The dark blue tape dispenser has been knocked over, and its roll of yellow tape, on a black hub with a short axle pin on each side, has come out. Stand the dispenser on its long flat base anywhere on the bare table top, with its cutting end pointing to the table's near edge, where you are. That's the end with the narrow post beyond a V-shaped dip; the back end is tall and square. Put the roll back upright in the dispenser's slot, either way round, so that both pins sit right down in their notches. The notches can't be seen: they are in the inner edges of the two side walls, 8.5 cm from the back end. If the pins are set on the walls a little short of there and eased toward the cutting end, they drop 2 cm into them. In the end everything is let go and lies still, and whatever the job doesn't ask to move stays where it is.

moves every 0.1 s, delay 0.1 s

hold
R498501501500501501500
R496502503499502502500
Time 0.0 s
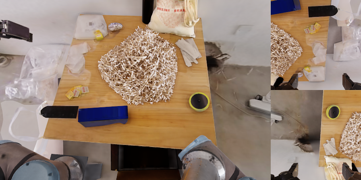C566 R594588319502587549400499506087 L411590330503589546400500508088

R493503505498503504500
R491505507497504505500
R488506509497505506500
R484507510496506507500
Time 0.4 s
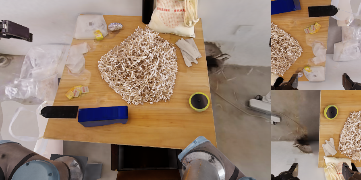C566 R592589320500588548400496508087 L411590330503589546400500508088

R481508512495507508500
R477510514494509510500
R474511516493510510500
R470513517492511511500
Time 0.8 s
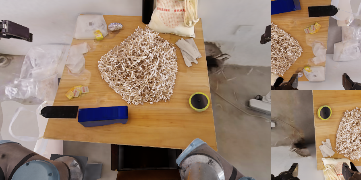C566 R587591323497590544402489515087 L411590330503589546400500508088

R467515518491512511500
R463517519490513511500
R459518519489514511500
R455520519488515510500
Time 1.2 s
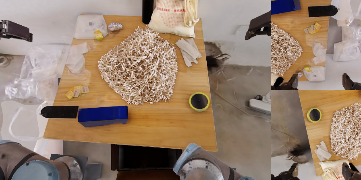C566 R579595327492592537405481526087 L411590330503589546400500508088

R451522519487516509500
R447523518486517508500
R443525517486518507500
R439526516485519506500
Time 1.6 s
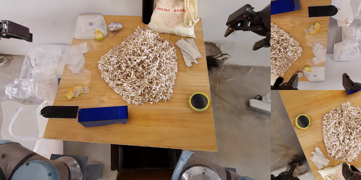C566 R567601332489595528412478541087 L411590330503589546400500508088

R435528514485519505500
R431530512485520503500
R428531509486520502500
R425532506486520500500
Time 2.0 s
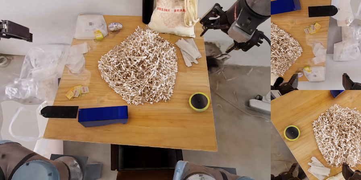C566 R551608335489598517421480557087 L411590330503589546400500508088

R422534502487521498500
R420535499487521497500
R419536495488521495500
R417537490489521494500
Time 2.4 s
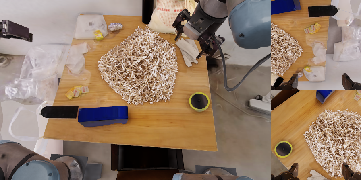C566 R533616336492599508432489572087 L411590330503589546400500508088

R417537486490521492500
R416538482492520491500
R417538478494520490500
R418538474495519490500
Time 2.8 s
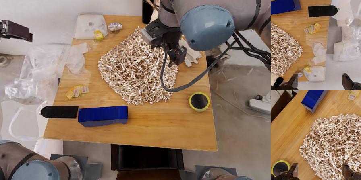C566 R513625332499600500445500583087 L411590330503589546400500508088

R420538470497519490500
R422538466498518489500
R424538463499518489500
R427538460501517489500
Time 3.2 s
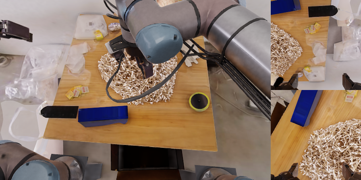C566 R494635325508600496459506591087 L411590330503589546400500508088

R431537458502516489500
R435536457503516490500
R439534456504515490500
R443533456505514491500
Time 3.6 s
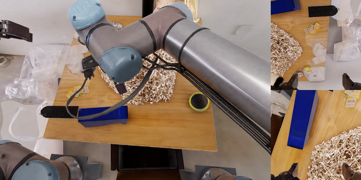C566 R477644315516599496473508596087 L411590330503589546400500508088

R448531457505513491500
R453529458506511492500
R458527460506510493500
R463524463506509494500
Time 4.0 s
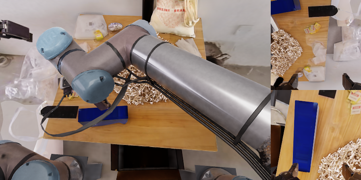C566 R465651305523597498483506598087 L411590330503589546400500508088

R467522466505508495500
R472519470505507496500
R477515475504506497500
R482512480504504497500
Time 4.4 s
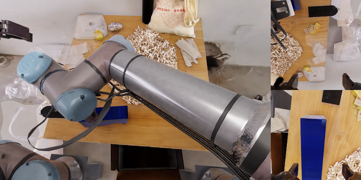C566 R458656297527596500490502599087 L411590330503589546400500508088

R487508486503503498500
R492505491
R495503495
R497502498
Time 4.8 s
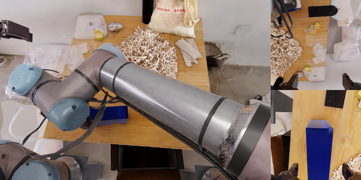C566 R455658294529596502492500600087 L411590330503589546400500508088

R498501499
hold
hold
hold
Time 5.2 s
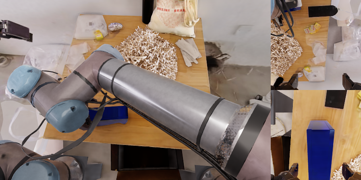C566 R454658293529596502493500600087 L411590330503589546400500508088

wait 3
R502504501
R503509501
R505514501499500501495
R507519501499500501495
R507518500499500501495
R507519500499500501490
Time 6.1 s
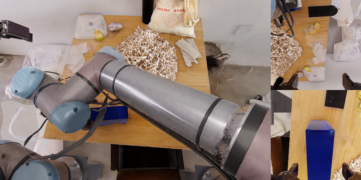C566 R455661294528596502493500600083 L411590330503589546400500508087

R508521500
R507518500
R507519500500500500493
R507519500
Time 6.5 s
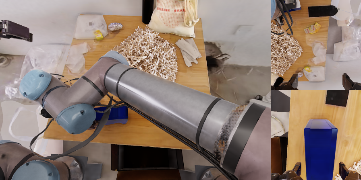C566 R457666294528596502493500600077 L411590330503589546400500508087

R507520500500500500495
R507521500500500500495
R507520500500500500494
R506519500500500500494
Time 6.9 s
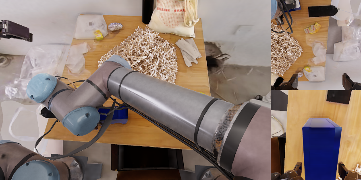C566 R458670294527596502492500600072 L411590330503589546400500508087

R505514500500500500460
R504509500500500500460
R503506500500500500460
R502503500499500500460
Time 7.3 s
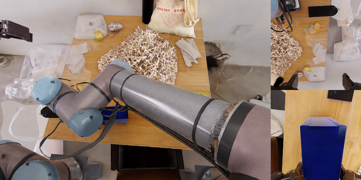C566 R459673294527596502492500600057 L411590330503589546400500508087

R502502500499500499460
R502500499499500499460
R503500499499500499460
R502500499
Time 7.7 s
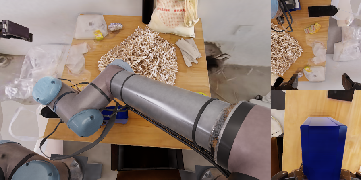C566 R459673294527596502492500600058 L411590330503589546400500508087

R502500499
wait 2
R501496500
R501493500
R501484501500500501490
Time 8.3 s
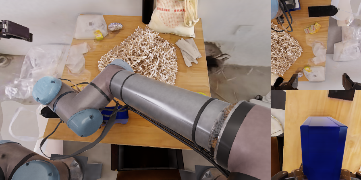C566 R459673294528596502492501600058 L411590330503589546400500508087

R501476502501500502490
R503469506501501508490
R505466509501502513490
R509466514502503520490
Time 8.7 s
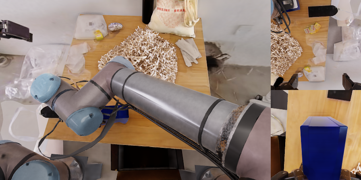C566 R460668294525597502493500600058 L411590330503589546400500508087

R512467516502504525490
R514467519502505529490
R514468520503505531490
R515467521503505532490
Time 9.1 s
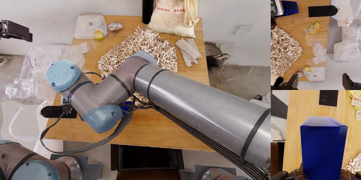C566 R462660298504600502497498600058 L411590330503589546400500508087

R515467522503505532490
R515467522503505532490
R515467522503505532490
R515467522503505532490
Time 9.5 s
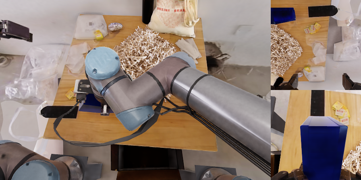C566 R466653304478597505502496600057 L411590330503589546400500508087

R515466522503505532490
R515466522503505532490
R515465522503505532490
R516465522503505533490
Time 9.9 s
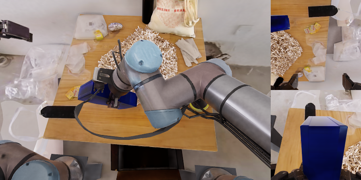C566 R470645309454588508508495600057 L411590330503589546400500508087

R516465522503505533490
R516465522503505533490
R516465521503505532490
R516465521503505532490
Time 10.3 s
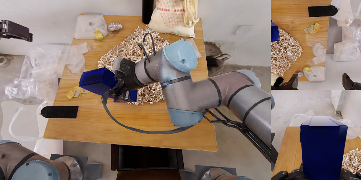C566 R473638314432572512514496599057 L411590330503589546400500508087

R517465521503505532490
R517465521503505532490
R517465521503505532490
R514470518503505527490
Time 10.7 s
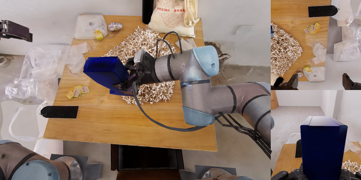C566 R477629319416552517519498598057 L411590330503589546400500508087

R512476514502504522490
R508483509501503515490
R505490505501501509490
R503494502501500505490
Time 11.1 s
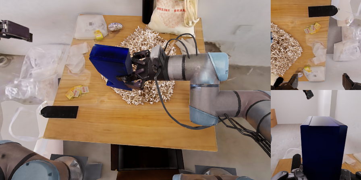C566 R480624323409537521522500598057 L411590330503589546400500508087

R502497501
R501498500
hold
hold
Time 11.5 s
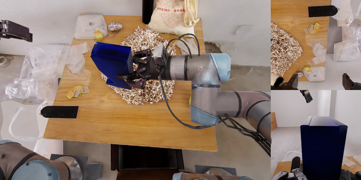C566 R480624323409535521522500598057 L411590330503589546400500508087

hold
L502502500499500499500
L507509499496498496500
L515518497492496492500
L525530495487493487500
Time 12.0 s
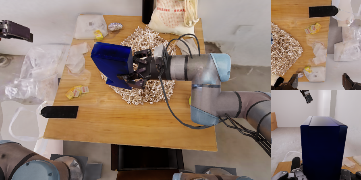C566 R480624323408534521522500598057 L413591330505589545400502508087

L534541492481490482500
L543550488475487477500
L551555485469484473500
L557556482464480469500
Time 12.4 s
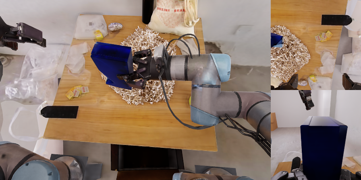C566 R480624323408534520522500598057 L421601328516594531402518498087

L562554479459476467500
L564549479455472465500
L564541480451469465500
L562532483449467465500
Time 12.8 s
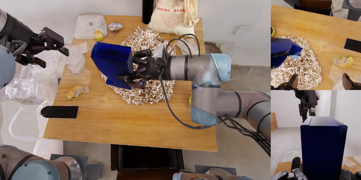C566 R480623323408534521522500598057 L436614323539592504413538469087

L559523488447466465500
L553514495447465467500
L547506503447466468500
L539500510449467470500
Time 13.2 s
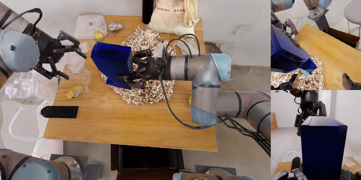C566 R480623323408534521522500598057 L451619320566573482439538430087

L531496516452470472500
L524494519456473475500
L517493521462477479500
L511494520469481483500
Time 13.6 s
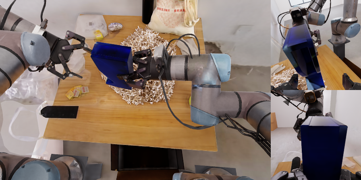C566 R480623323408534521522500598057 L458618324585547477466516407087

L506495516477486488500
L503497511485491492500
L501499506492495495500
L500500503496498498500
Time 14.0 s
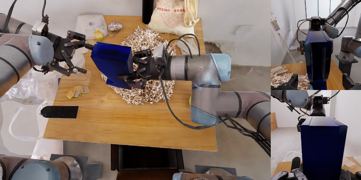C566 R480623323408534521522500598057 L460617328591535479477502403087

hold
hold
hold
hold
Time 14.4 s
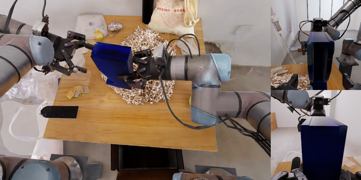C566 R480623323408534521522500598057 L460617328592534479477501403087

hold
L506502499
L511504497
L517506496500499500495
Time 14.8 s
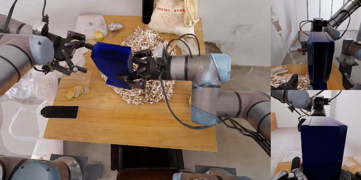C566 R480623323408534521522500598057 L460617328592534479478500403087

L521506495500500499495
L521506495500500499495
L521506495500500499490
L519505495
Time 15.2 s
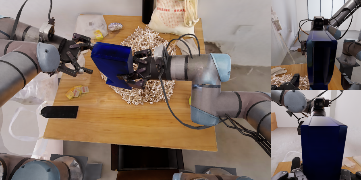C566 R480623323408534521522500598057 L465619327592534479478500403082

L518505495
L517505495
L515505496
L514505496
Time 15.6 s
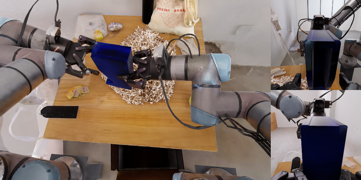C566 R480623323408534521522500598057 L469620326592533479478500402077

L513504496
L512504497
L511503497
L508502498
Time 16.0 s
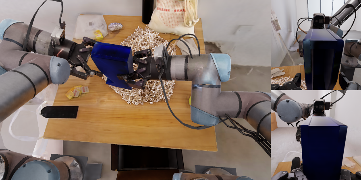C566 R480623323408534521522500598057 L472621325592533479478500402077

L507502498500500500495
L507502498500500500495
L507502498500500500495
L507502498
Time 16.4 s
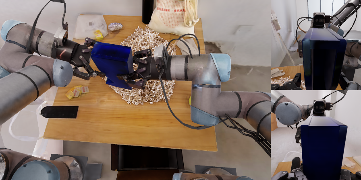C566 R480623323408534521522500598057 L474622325592533479478500402073

L506502498
L506502498
L505502498
L505502498
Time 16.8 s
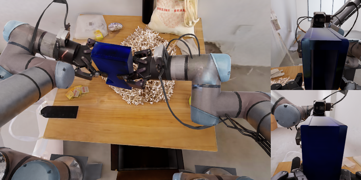C566 R480623323408534521522500598057 L475622325592533479478499402072

L504502498
L504501498
L504501498
L504501498
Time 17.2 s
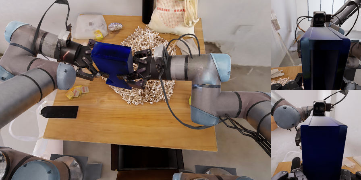C566 R480623323408534521522500598057 L476623324592533479478499402072

L504501498
L504502498
L504502499
L504502499
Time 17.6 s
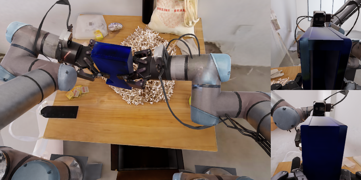C566 R480623323408534521522500598057 L477623324592533479478499402072

L505502499
L504501499501500500460
L503501499501500500460
L502500499501500500460
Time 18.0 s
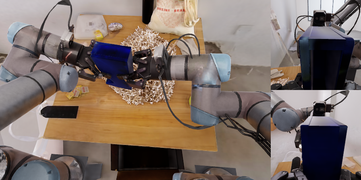C566 R480623323408534521522500598057 L477623324592534479478500402072

hold
L498499499500501500460
L499499499500501500460
R498499499 L499499499500500499460
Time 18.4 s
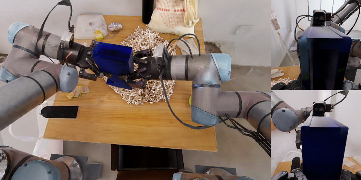C566 R481624323408534521522500598058 L477624324592534479478500402063

R498499499 L499498499500500499460
R498499499 L500498499500500499460
R498499499 L500499498500500499460
hold
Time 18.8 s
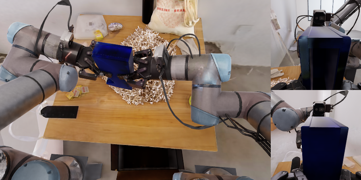C566 R481624323408534521522500598058 L477624324592534479478500402062

hold
hold
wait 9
L500499499501500500514
L499498499
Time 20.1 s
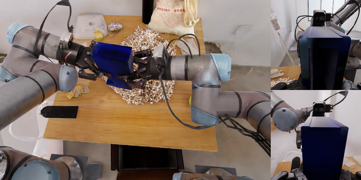C566 R481624323408534521522500598058 L477624324592533479478499402062

L498498500
L499498500
L498498500
L497498500500500500491
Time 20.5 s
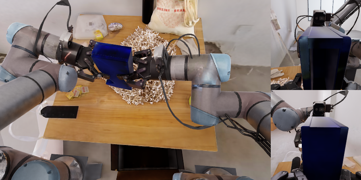C566 R480623323408534521522500598058 L476623324592534479478500402075

L497498500500500500491
L497498500500500500491
L498498500
L499498500500500500460
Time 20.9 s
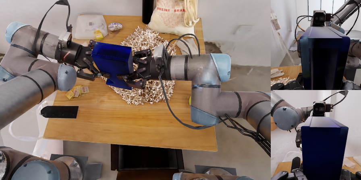C566 R480623323408534521522500598058 L476623324592534479478500402066

L499499500500500500460
L500499499501500500460
L500499499501500500460
L500499499501501500460
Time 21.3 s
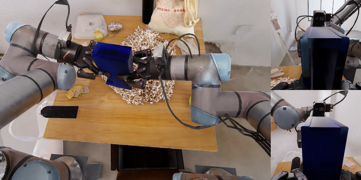C566 R480623323408534521522500598058 L475623324592534479478499402058

L500499499501501500460
L500499499501501500460
hold
hold
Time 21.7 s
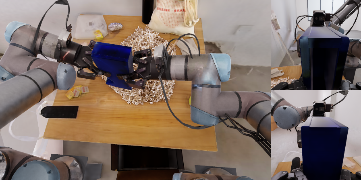C566 R480623323408534521522500598058 L475623324592534479478500403058

hold
hold
hold
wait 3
R500500500499500500514
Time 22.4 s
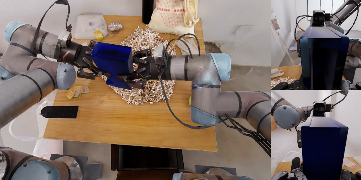C566 R480623323408534521522500598058 L475623324592534479478500403058

R501500500499500500512
R502500499499500500530
R503500499500501500530
R504500499500501500526
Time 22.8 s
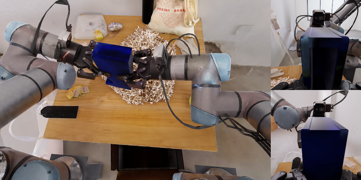C566 R480623323408534520522500598070 L475623324592534479478500403057

R504500500500501500517 L501498500
R504500499 L501498500
R504500499
R503501499
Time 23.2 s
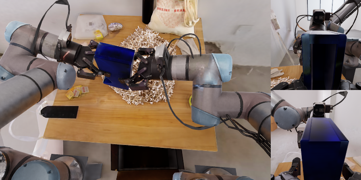C566 R481622323408534521522500598087 L475623324592534479478500403057

R503501500
R502502500
R502502500
R501502500
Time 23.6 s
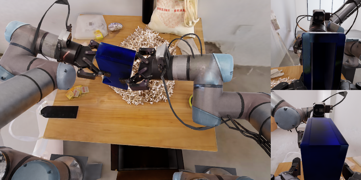C566 R481622323408534521522500598087 L476623324592534479477500403057

R501502500
R501502500
R501502500
R501502500
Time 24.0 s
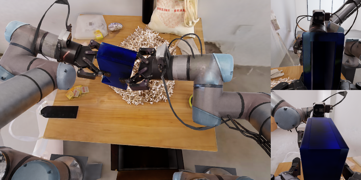C566 R481622323408534521522500598087 L476623324592534479477500403057

R501502500
R501502500
hold
hold
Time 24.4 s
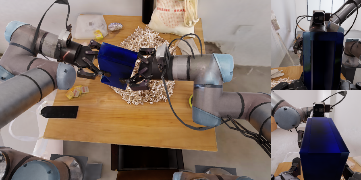C566 R482623323408534521522500597087 L476623324592534479477500403057

hold
hold
hold
hold
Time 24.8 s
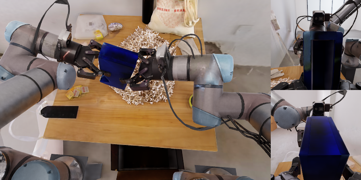C566 R482623323408534521522500597087 L476623324592534479477500403057

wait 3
R502498499 L496499500500500502490
R505497499 L493498501501499505490
R509496498 L488497501502499511490
R511496498 L485496502503499516490
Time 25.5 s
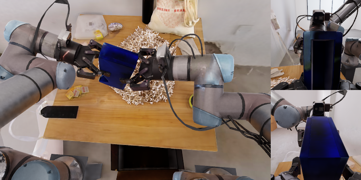C566 R482623323408534521522500597087 L475623324591536479478500403057

R511496497 L484496502504500517490
R511496497 L484496502504500518490
R511496497 L484496501504500518490
R511496497 L485496500504500518490
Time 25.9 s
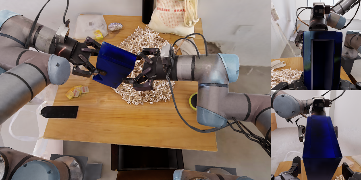C566 R485622322408534521522500597087 L471622325585550481478500402057

R510496498 L486496500504500517490
R509497498 L487496500503500516490
R509497498 L488496500503500514490
R508497499 L489497499503500513490
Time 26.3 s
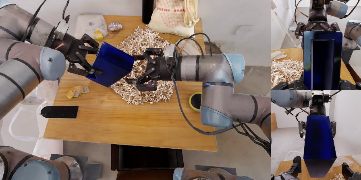C566 R487621321408534521522500597087 L468621325577562483478500402057

R507496499 L490497499503500512490
R506496499 L491498499503500511490
R506497499 L492498499502500510490
R505497500 L494498500502500508490
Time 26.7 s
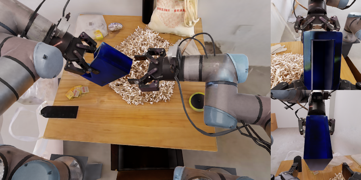C566 R489620321408534521522500597087 L465620325570569484478500402057

R504498500 L495498500501500508490
R504498500 L495498500502500508490
R503498500 L495498499502500508490
R503498500 L495499499502500508490
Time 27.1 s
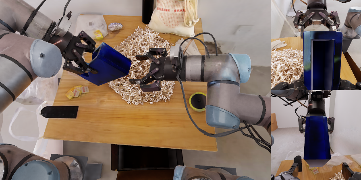C566 R490620321408534521522500597087 L464620325566574485478500402057

R503498500 L495499499502500508490
R503498500 L496499499502500508490
R503498500 L496499499501500508490
R503498500 L496499500501500508490
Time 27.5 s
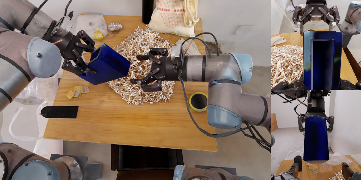C566 R491620320408534521522500597087 L463620325560579487478501403057

R503498500 L496499500501500506490
R503498500 L496499500501500507490
R503498500 L496499499502500507490
R503498500 L496499499502499508490
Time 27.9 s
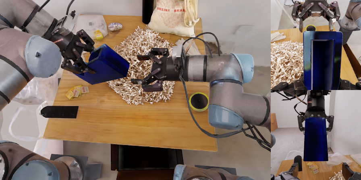C566 R491620320408534521522500597087 L462620325556582487478500403057

R503498500 L496499499502499508490
R503498500 L496499500502499507490
R502498501 L497499500501500505490
R501498501 L498499500501500503490
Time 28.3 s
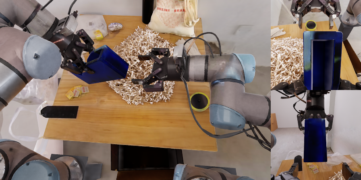C566 R492619320408534521522500597087 L461620324551585489478500402057

hold
hold
hold
hold
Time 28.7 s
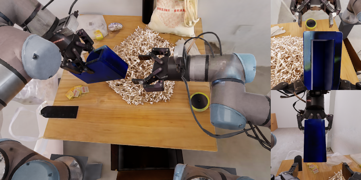C566 R492619320408534521522500597087 L460619324549586489478501402057

hold
L500501500
L500503499498498501490
L500506497497496502490
L500511496495493504490
L500516493493489506490
L499520492491486507490
L499524491490483509490
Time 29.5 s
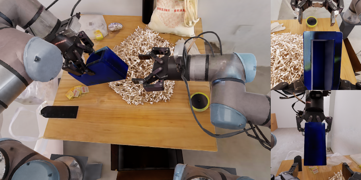C566 R492619320408534521522500597087 L460622323547588488485495401057

L498528490489480510490
L497531488489477511490
L496534487488474513490
L496536486488472514490
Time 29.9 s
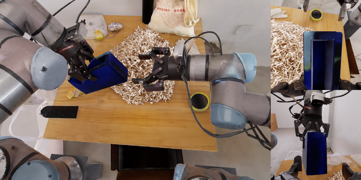C566 R492619320408534521522500597087 L460629320541590488503485401057

L495538485488469515490
L494539485488467515490
L493540484489466515490
L491540484490465516490
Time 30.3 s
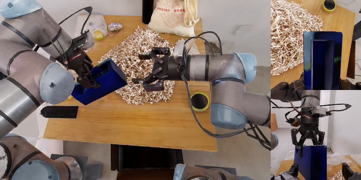C566 R492619320408534521522500597087 L458638317532594488531477408057

L490540484491464516490
L489540485492463516490
L489540486494463516490
L488539486495463515490
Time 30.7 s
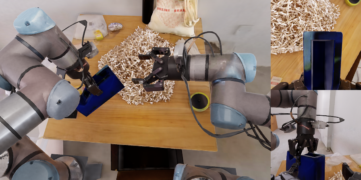C566 R492619320408534521522500597087 L456647313523597489560477423057

L488537487496463515490
L487536488498464514490
L487534489499464513490
L487532490500466512490
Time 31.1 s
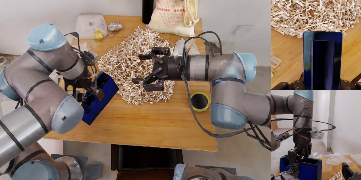C566 R492619320408534521522500597087 L453656310513599491583484446057

L487529491501468511490
L488527492502470510490
L489524493502472509490
L490521494502475508490
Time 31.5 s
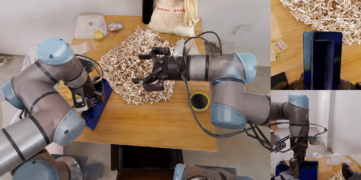C566 R492619320408534521522500597087 L450663307506600495595493470057

L491519495503478507490
L492516496503482505490
L494512497502486504490
L495509498502490503490
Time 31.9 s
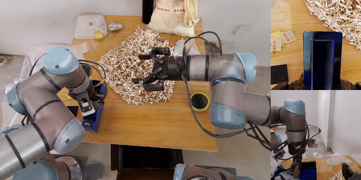C566 R492619320408534521522500597087 L448667306501600497599498487057

L497506499501494502490
L498504499501496501490
L499502500
hold
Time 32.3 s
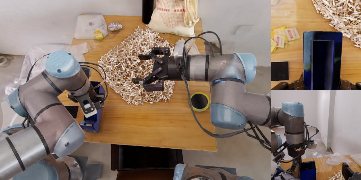C566 R492619320408534521522500597087 L447668306500600498600500492057

hold
hold
hold
L500502500
L500503500
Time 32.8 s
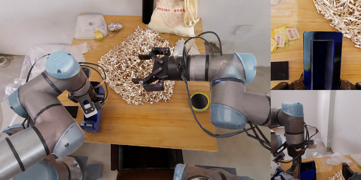C566 R492619320408534521522500597087 L447668306500600498600500493057

L500504500
L500504500
L500505500
L500505500
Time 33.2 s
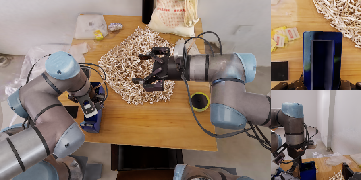C566 R492619320408534521522500597087 L447669306500600499600500493057

L500504500
L500503500
L500503500
L500504500
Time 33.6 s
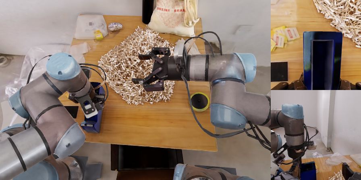C566 R492619320408534521522500597087 L447670306500600499600500493057

L500504500
L500504500
L500504500
L500503500
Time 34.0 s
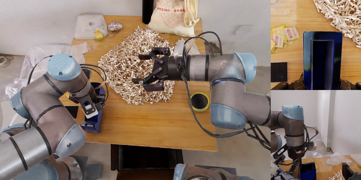C566 R492619320408534521522500597087 L447671306500600499600500493057

L500503499
L500504499
L500504499
L500504500
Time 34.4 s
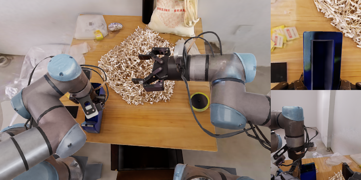C566 R492619320408534521522500597087 L447672306500600499600500493057

L500500500
L500500500
hold
hold
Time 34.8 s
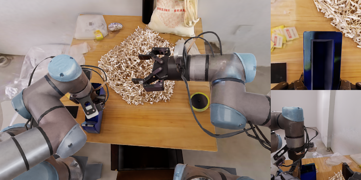C566 R492619320408534521522500597087 L447672306500600499600500493057

L500500500500500500514
L500500500500500500511
L500500500500500500516
L500500500500500500516
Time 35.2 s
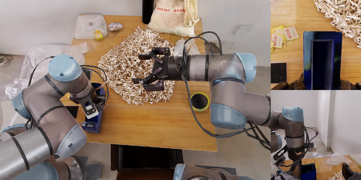C566 R492619320408534521522500597087 L447672306500600499600500493060

L500493500500500500514
L500486500500500500506
L500470500
L499456499
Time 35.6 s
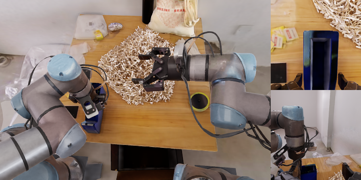C566 R492619320408534521522500597087 L448670306500600499600500493074

L499444499500500500496
L498437499
L498440498500500500478
L498446498500500501478
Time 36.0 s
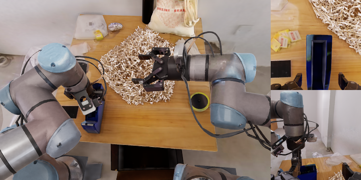C566 R492619320408534521522500597087 L448657306500600499600499493070

L498457498499500501470
L498467499499500501470
L499479499499500500484
L499487499500500500488
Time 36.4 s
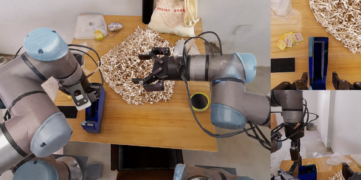C566 R492619320408534521522500597087 L448647306500600499600500493042

L499493499
L499497499
L499499499
hold
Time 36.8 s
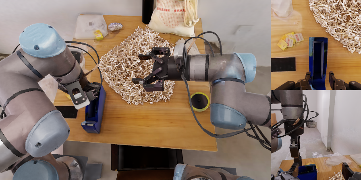C566 R492619320408534521522500597087 L448645306500600499600499493040

hold
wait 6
L502499500499500499500
L509498499498499494500
L520495499496498486500
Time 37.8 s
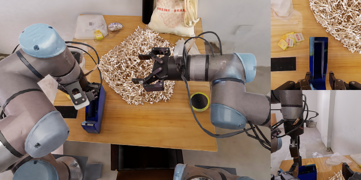C566 R492619320408534521522500597087 L447645306500600499600499493040

L532490501494497478500
L543483504494497469500
L549474507494497463500
L552464511496498458500
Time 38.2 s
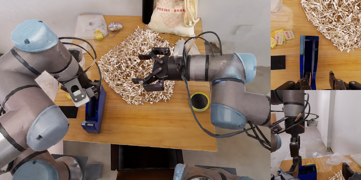C566 R492619320408534521522500597087 L455642306520598493598480496040

L550454515498499456500
L544447517501500457500
L535445518504501460500
L526449516505501466500
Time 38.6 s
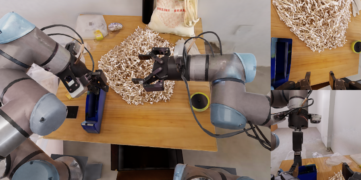C566 R492619320408534521522500597087 L467632309553585492585447498040

L517459513505501474500
L510472509504501483500
L505483505503500490500
L503491503502500495500
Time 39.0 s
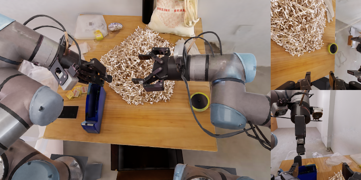C566 R492619320408534521522500597087 L471623311569572494572431495040

L501496502
L501498502
hold
hold
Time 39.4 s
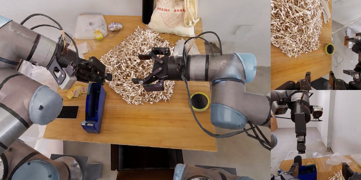C566 R492619320408534521522500597087 L471622312570571494571430495040

R501503500500500499500
R503510500499500496500
R507522500499500491500
R512537499498500486500
R518551499497500480500
R526564497496500474500
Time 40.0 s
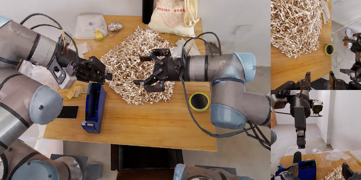C566 R494624320411542521523499597087 L472622312570571495571430494040

R535574496495500469500
R545581495494501465500
R556585493493501461500
R566585492493501458500
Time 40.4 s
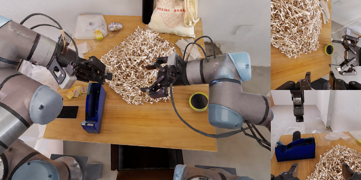C566 R503642320426564519523498597087 L472622312570571495571430494040

R576582490493501456500
R584576489493501454500
R591568488494501453500
R595558488494501454500
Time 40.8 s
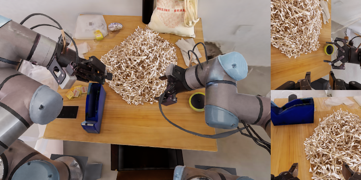C566 R521662317454588515522495597087 L472622312570571495571430494040

R597547488494501454500
R596536488494501456500
R592525488495501459500
R585516489495501462500
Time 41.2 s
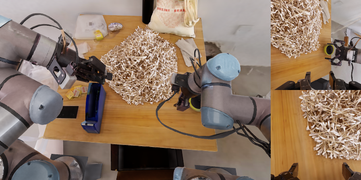C566 R544673315490599510521492597087 L472622312570571495571430494040

R576508490496501466500
R565503491497500471500
R552500493497500477500
R537499495498500483500
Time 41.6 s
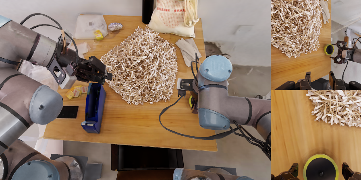C566 R562675312517598507519489598087 L472622312570571495571430494040

R524499496498500489500
R513500497499500494500
R507500498499500497500
R503500499
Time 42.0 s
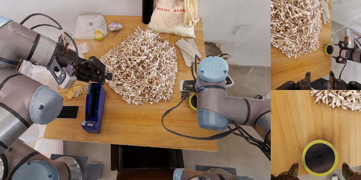C566 R568675312526596506518489598087 L471622312570571495571430494040

hold
hold
hold
R500501500500500499486
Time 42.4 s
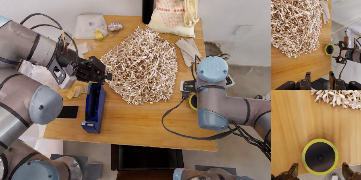C566 R568675311526596506518489598087 L471622312570571495571430494040

R499502500500500499486
R499503501500500499486
R498503501
R498504501
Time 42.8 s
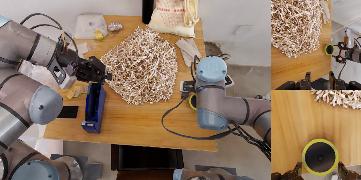C566 R568675312527596506518489598073 L472622312570571495571430494040

R498503501
R498503501500500500483
R498503501500500500483
R498504501499500500483
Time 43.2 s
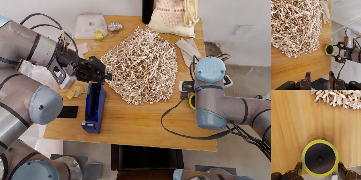C566 R567676312527596506518489598073 L472622312570571495571430494040

R498504501
R497504502
R497503502
R498503502
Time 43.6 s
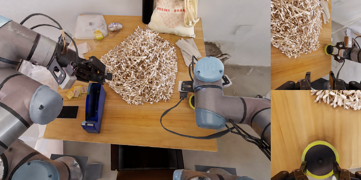C566 R567677312527596505518490598056 L472622312570571495571430494040

R498503502500500500483
R499503501500500500483
R499503501500500500483
R499504501
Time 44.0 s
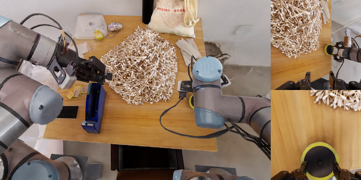C566 R566677312527596505518490598041 L472622312570571495571430494040

R499504501
R499504501
R499504501500500500486
R500504500500500500486
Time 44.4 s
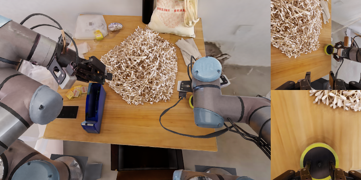C566 R566678313527596505518490598039 L472622312570571495571430494040

R500505500500500500486
R501505499
R501505499
R501504499
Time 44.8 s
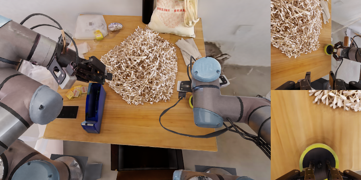C566 R566679313527596505518490598025 L472622312570571495571430494040

R501504499
R501504499
R501504499
R501504499
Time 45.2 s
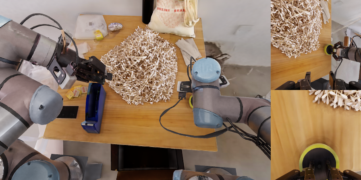C566 R567680313527596505518490598025 L472622312570571495571430494040

R501503499
R500503499
R500503499
R500503499
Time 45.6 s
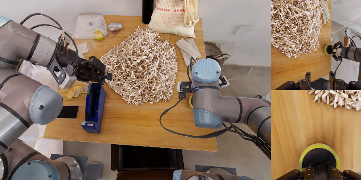C566 R567680313527596505518490598025 L472622312570571495571430494040

R500503499
R501503499
R501503499
R501503499
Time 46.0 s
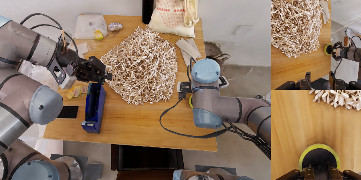C566 R567681313527596505518490598025 L472622312570571495571430494040

R500503499
R500500500
hold
R500499500
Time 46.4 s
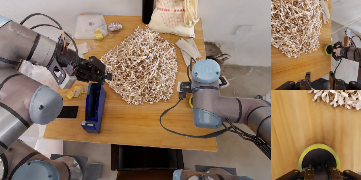C566 R567681313527596505518490598025 L472622312570571495571430494040

R500498500
R500497500
R500497500
R500497500501500500492
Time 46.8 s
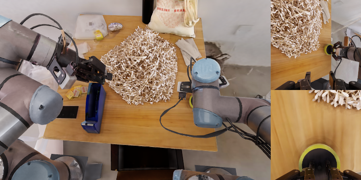C566 R567681313527596505518490598025 L472622312570571495571430494040

R500498500501500500492
R499499500501500500483
R499500500501500500483
R499500500500500500481
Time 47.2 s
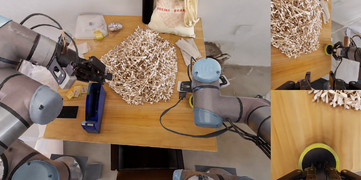C566 R567680313527596505518490598017 L472622312570571495571430494040

R499500500500500500482
R499500500500500500490
R499500500500500500491
R499496500500500500492
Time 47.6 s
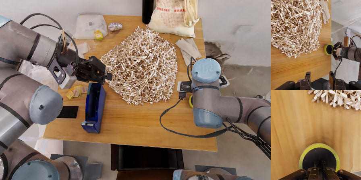C566 R567680313527596505518490598008 L472622312570571495571430494040

R499492499
R498481499
R496471499
R495461499
R493453499
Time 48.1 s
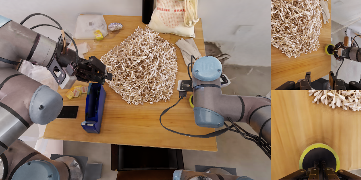C566 R566675313527596505518490598008 L472622312570571495571430494040

R495461499
R496472499
R498483499
R499491499
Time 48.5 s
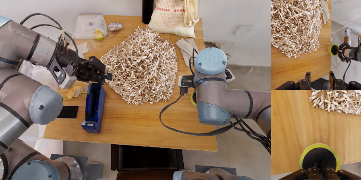C566 R565667313527596505518490598008 L472622312570571495571430494040

R499496500
R499498500
hold
hold
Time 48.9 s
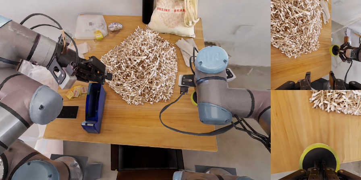C566 R565666313527596505518490598008 L472622312570571495571430494040

R496499501501500501492
R486499502501500505492
R470499505502499511492
R450497507503498518492
R429494509503497525492
R411488509504496532492
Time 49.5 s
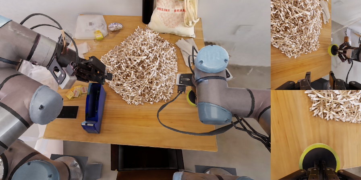C566 R557666314517598507518490598008 L472622312570571495571430494040

R395479508504495537492
R384469505503494541492
R377458501503493544492
R376447496502493545492
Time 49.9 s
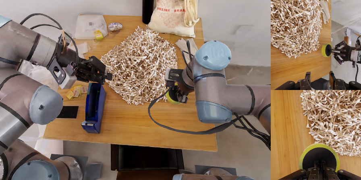C566 R531661316486598510517492598008 L472622312570571495571430494040

R406456495501494534492
R410449492500494534492
R416445489500494533492
R417440487499494533492
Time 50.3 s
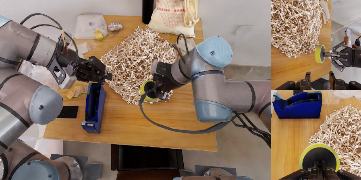C566 R507649315456589510513496599008 L472622312570571495571430494040

R424438485499494531492
R436444486499494527492
R453456488499496520492
R470470492499497513492
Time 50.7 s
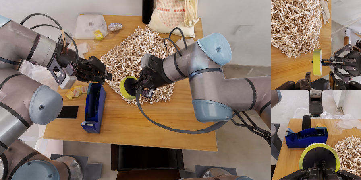C566 R489636312435575507509499600008 L472622312570571495571430494040

R483482495499498508492
R491490497500499504492
R496495499
R498498499
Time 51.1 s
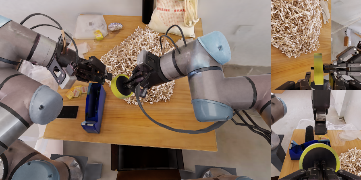C566 R485631311430571505508500600008 L472622312570571495571430494040

hold
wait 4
L502503499499499499500
L504506498498498499500
L506508497497497499500
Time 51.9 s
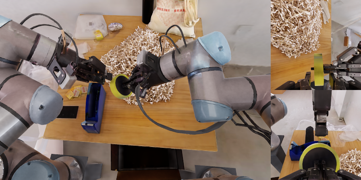C566 R485631311430571506508500600008 L472622312570571495571429495040

L507509497497497499500
L507508497497497499500
L507508498
L507507499
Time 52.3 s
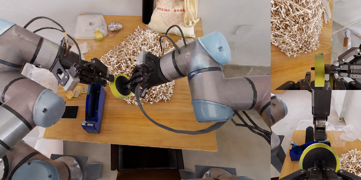C566 R485631311430571506508500600008 L473624311571570495570429499040

L507507499
L506506500
L506506500
L505505500
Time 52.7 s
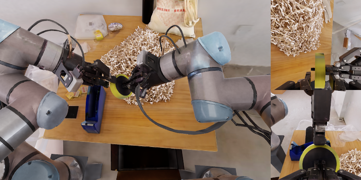C566 R485631311430571506508500600008 L475626311571570495570429500040

L504504500
L504504500
L504503500
L504503500
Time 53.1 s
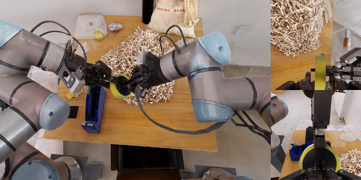C566 R485631311430571505508500600008 L476627311571570495570429500040

L504503500
L503503500
L503503500
L503503500
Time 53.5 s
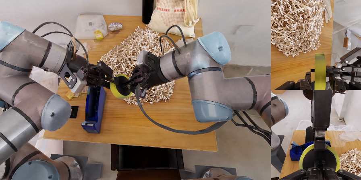C566 R485631311430571505508500600008 L476627310571570495570429500040

L503503500
L503503500
L503503501500500500489
L503503501500500500489
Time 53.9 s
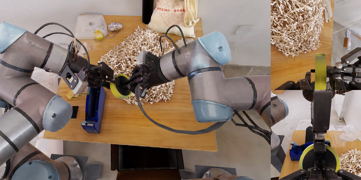C566 R485631311430571506508500600008 L477628310571570495570429500040

L503503501500500500489
L503502500
L502501500501500500470
L501501500501500500471
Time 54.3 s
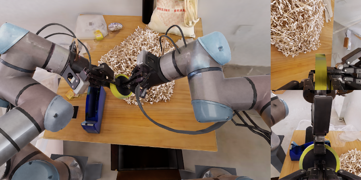C566 R485631311430571506508500600008 L478629310571570494570429500029

L501500500501500500471
hold
L500500500500500500478
L500500500500500500478
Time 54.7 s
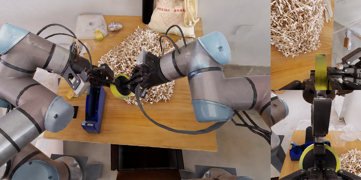C566 R485631311430571506508500600008 L478629310571570495570429500023

L500500500500500500478
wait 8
R500499500500500500514
R500500500500500500509
R500500500500500500509
R500500500500500500509
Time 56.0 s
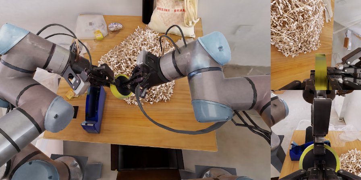C566 R485631311430571506508500600018 L478629310571570495570429500023

hold
hold
hold
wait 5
R503496500500500500511
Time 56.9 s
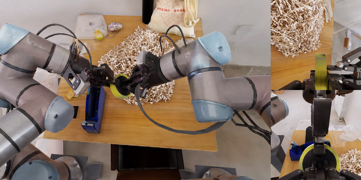C566 R485631311430571506508500600017 L478629310571570495570429500023

R507492500500500500511
R516484499500500500518
R523475499500500501518
R520478499500500501508
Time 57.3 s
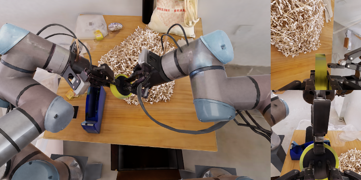C566 R487629311430571505508500600028 L478629310571570495570429500023

R515483499500500501507
R509489499
R504494499
R502497500
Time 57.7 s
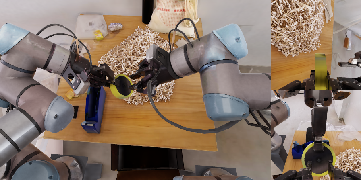C566 R491625310430571505508500600035 L478629310571570495570429500023

R501498500
hold
hold
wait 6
L499502500500500502490
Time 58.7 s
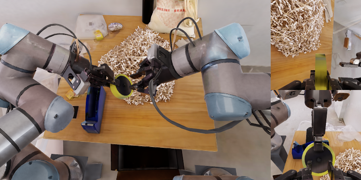C566 R491625310429570505508500600035 L478629310571570495570429500023

L496508500499500506490
L489517499499499514490
L481525498499499522490
L470531496499499530490
L459534493500500537490
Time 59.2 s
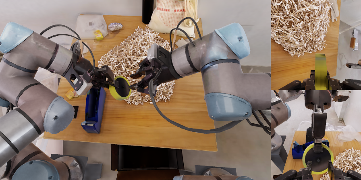C566 R491625310429570505508500600035 L475634310561579494579438501023

L448532492502502541490
L439526491503503544490
L434518493505505543490
L435509495506506540490
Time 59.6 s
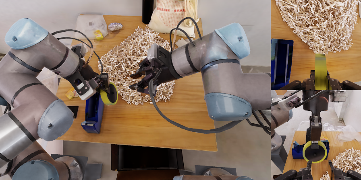C566 R491625310429570505508500600035 L463642308531595495595469499023

L442502497506506534490
L455498498505505526490
L470497499504504517490
L482497500502502510490
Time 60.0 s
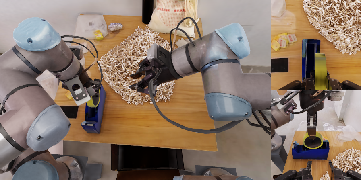C566 R491625310429571505508500600035 L450642307505600499600495493023

L491498500501501505490
L496498500
L498499500
hold
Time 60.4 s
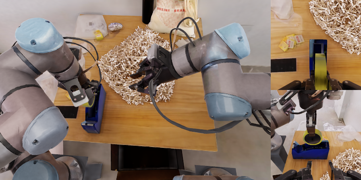C566 R491625310429571505508500600035 L447642307500600500600500492023

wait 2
L500510500
L500531500500500498490
L499542499
L500538500
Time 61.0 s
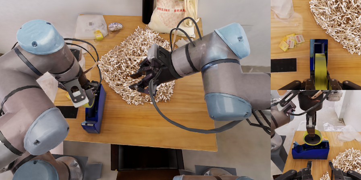C566 R491625310429571505508500600035 L447646307501600500600499492023

L500527500
L500516500
L500508500
L500504500
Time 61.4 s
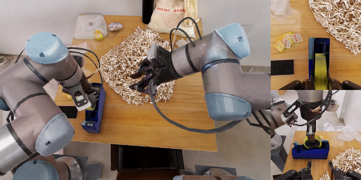C566 R491625310429571505508500600035 L447652307502600500600498492023

hold
hold
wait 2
L501501500500500499490
L501502500500500498490
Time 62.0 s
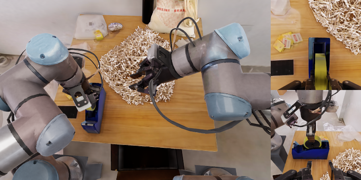C566 R491625310429571505508500600035 L447653307502600500600498492023

L500502500
L500503500500500497490
L500503500500500497490
L500503500
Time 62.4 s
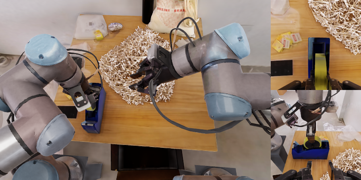C566 R491625310429571505508500600035 L447653307504600500600496492023

L500503500
L500503500
L500502500
L500502500
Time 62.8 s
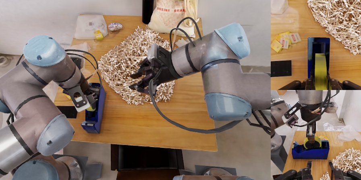C566 R491625310429571505508500600035 L447654307505600500600495492023

L500502500
L500503500
L500503500
L500503500
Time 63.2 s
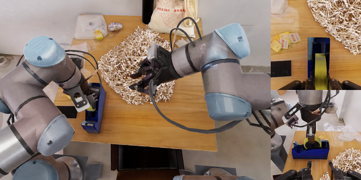C566 R491625310429571505508500600035 L447655307506600500600494492023

L500503500
L500503500
L500503500
L500504500
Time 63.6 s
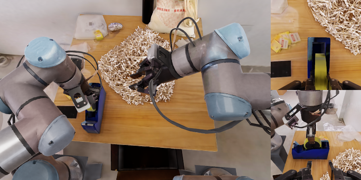C566 R491625310429571505508500600035 L447655307506600500600494492023

L500504500
L500504500
L500504500
L500503500
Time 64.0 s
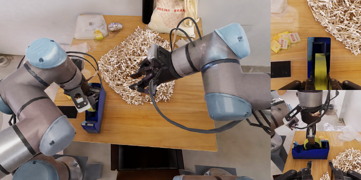C566 R491625310429571505508500600035 L447656307506600500600494492023

L500503500
L500500500
L500500500
hold
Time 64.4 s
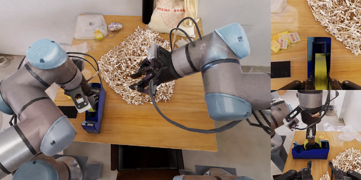C566 R491625310429571505508500600035 L447657307506600500600494492023

hold
L499500500
L499500501
L498500501
L498500501
L498500501
L499501500
hold
L499502500
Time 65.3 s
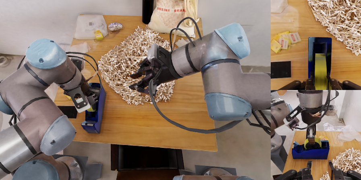C566 R491625310429571505508500600035 L447657307506600500600494492023

L499503500
L500503500
L500504500500500501490
L501504500500500502490
L501504500500500503490
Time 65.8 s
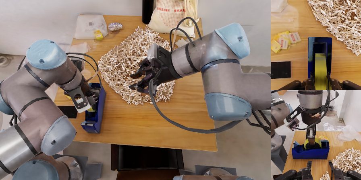C566 R491625310429571505508500600035 L447658307505600500600495492023

L501504500500500503490
L500504500500500503490
L500504500500500503490
L500504500500500504490
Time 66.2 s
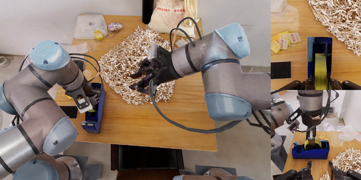C566 R491625310429571505508500600035 L447659307503600500600497492023

L500504499500500504490
L500504499500500504490
L500504499500500504490
L500504499500500504490
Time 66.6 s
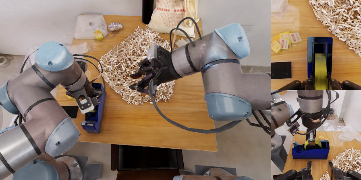C566 R491625310429571505508500600035 L447660308501600500600499493023

L500503499500500503490
L500503499
L500503499
L499502499
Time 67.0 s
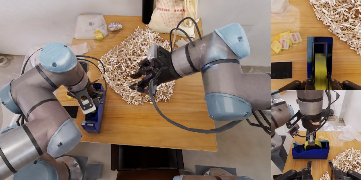C566 R491625310429571505508500600035 L447660307499600500600501493023

L499502499
hold
hold
hold
L500500500500500500514
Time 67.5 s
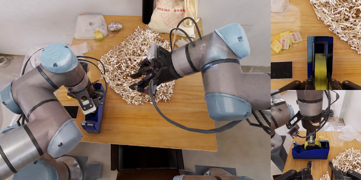C566 R491625310429571505508500600035 L447661307498600500600502493023

L500500500500500500511
L500500500500500500511
L500500500500500500511
L500500500500500500506
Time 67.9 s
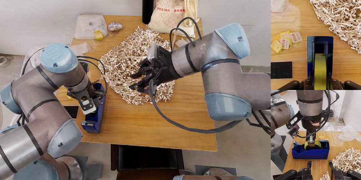C566 R491625310429571505508500600035 L447661307498600500600502493034

hold
hold
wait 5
L500495500500500500511
L500490500500500500510
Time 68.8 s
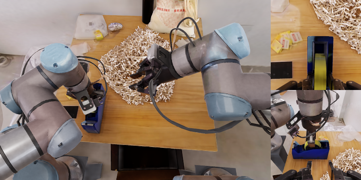C566 R491625310429571505508500600035 L447661307498600500600502493033

L500472500500500500515
L500456500500500500515
L500438500500500500505
L499425500
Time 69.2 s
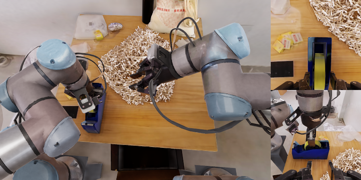C566 R491625310429571505508500600035 L447654308498600500600502493048

L499438499
L499455499
L498474499
L499487499
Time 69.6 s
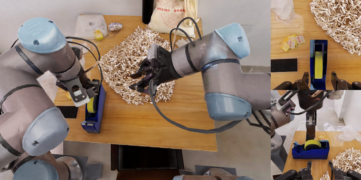C566 R491625310429571505508500600035 L447640308498600500600502493049

L499493499
L499497499
L499498499
hold
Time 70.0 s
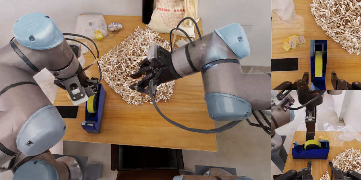C566 R491625310429571505508500600035 L447639307498600500600502493049

hold
hold
hold
hold
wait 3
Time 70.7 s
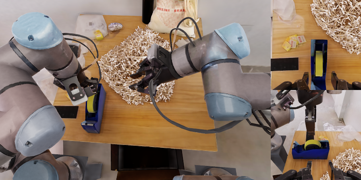C566 R491625310429571505508500600035 L447638307498600500600502493049

hold
hold
hold
hold
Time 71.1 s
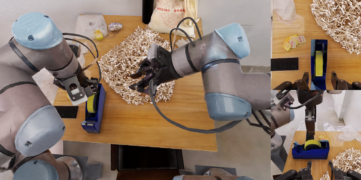C566 R491625310429571505508500600035 L447638307498600500600502493049

done
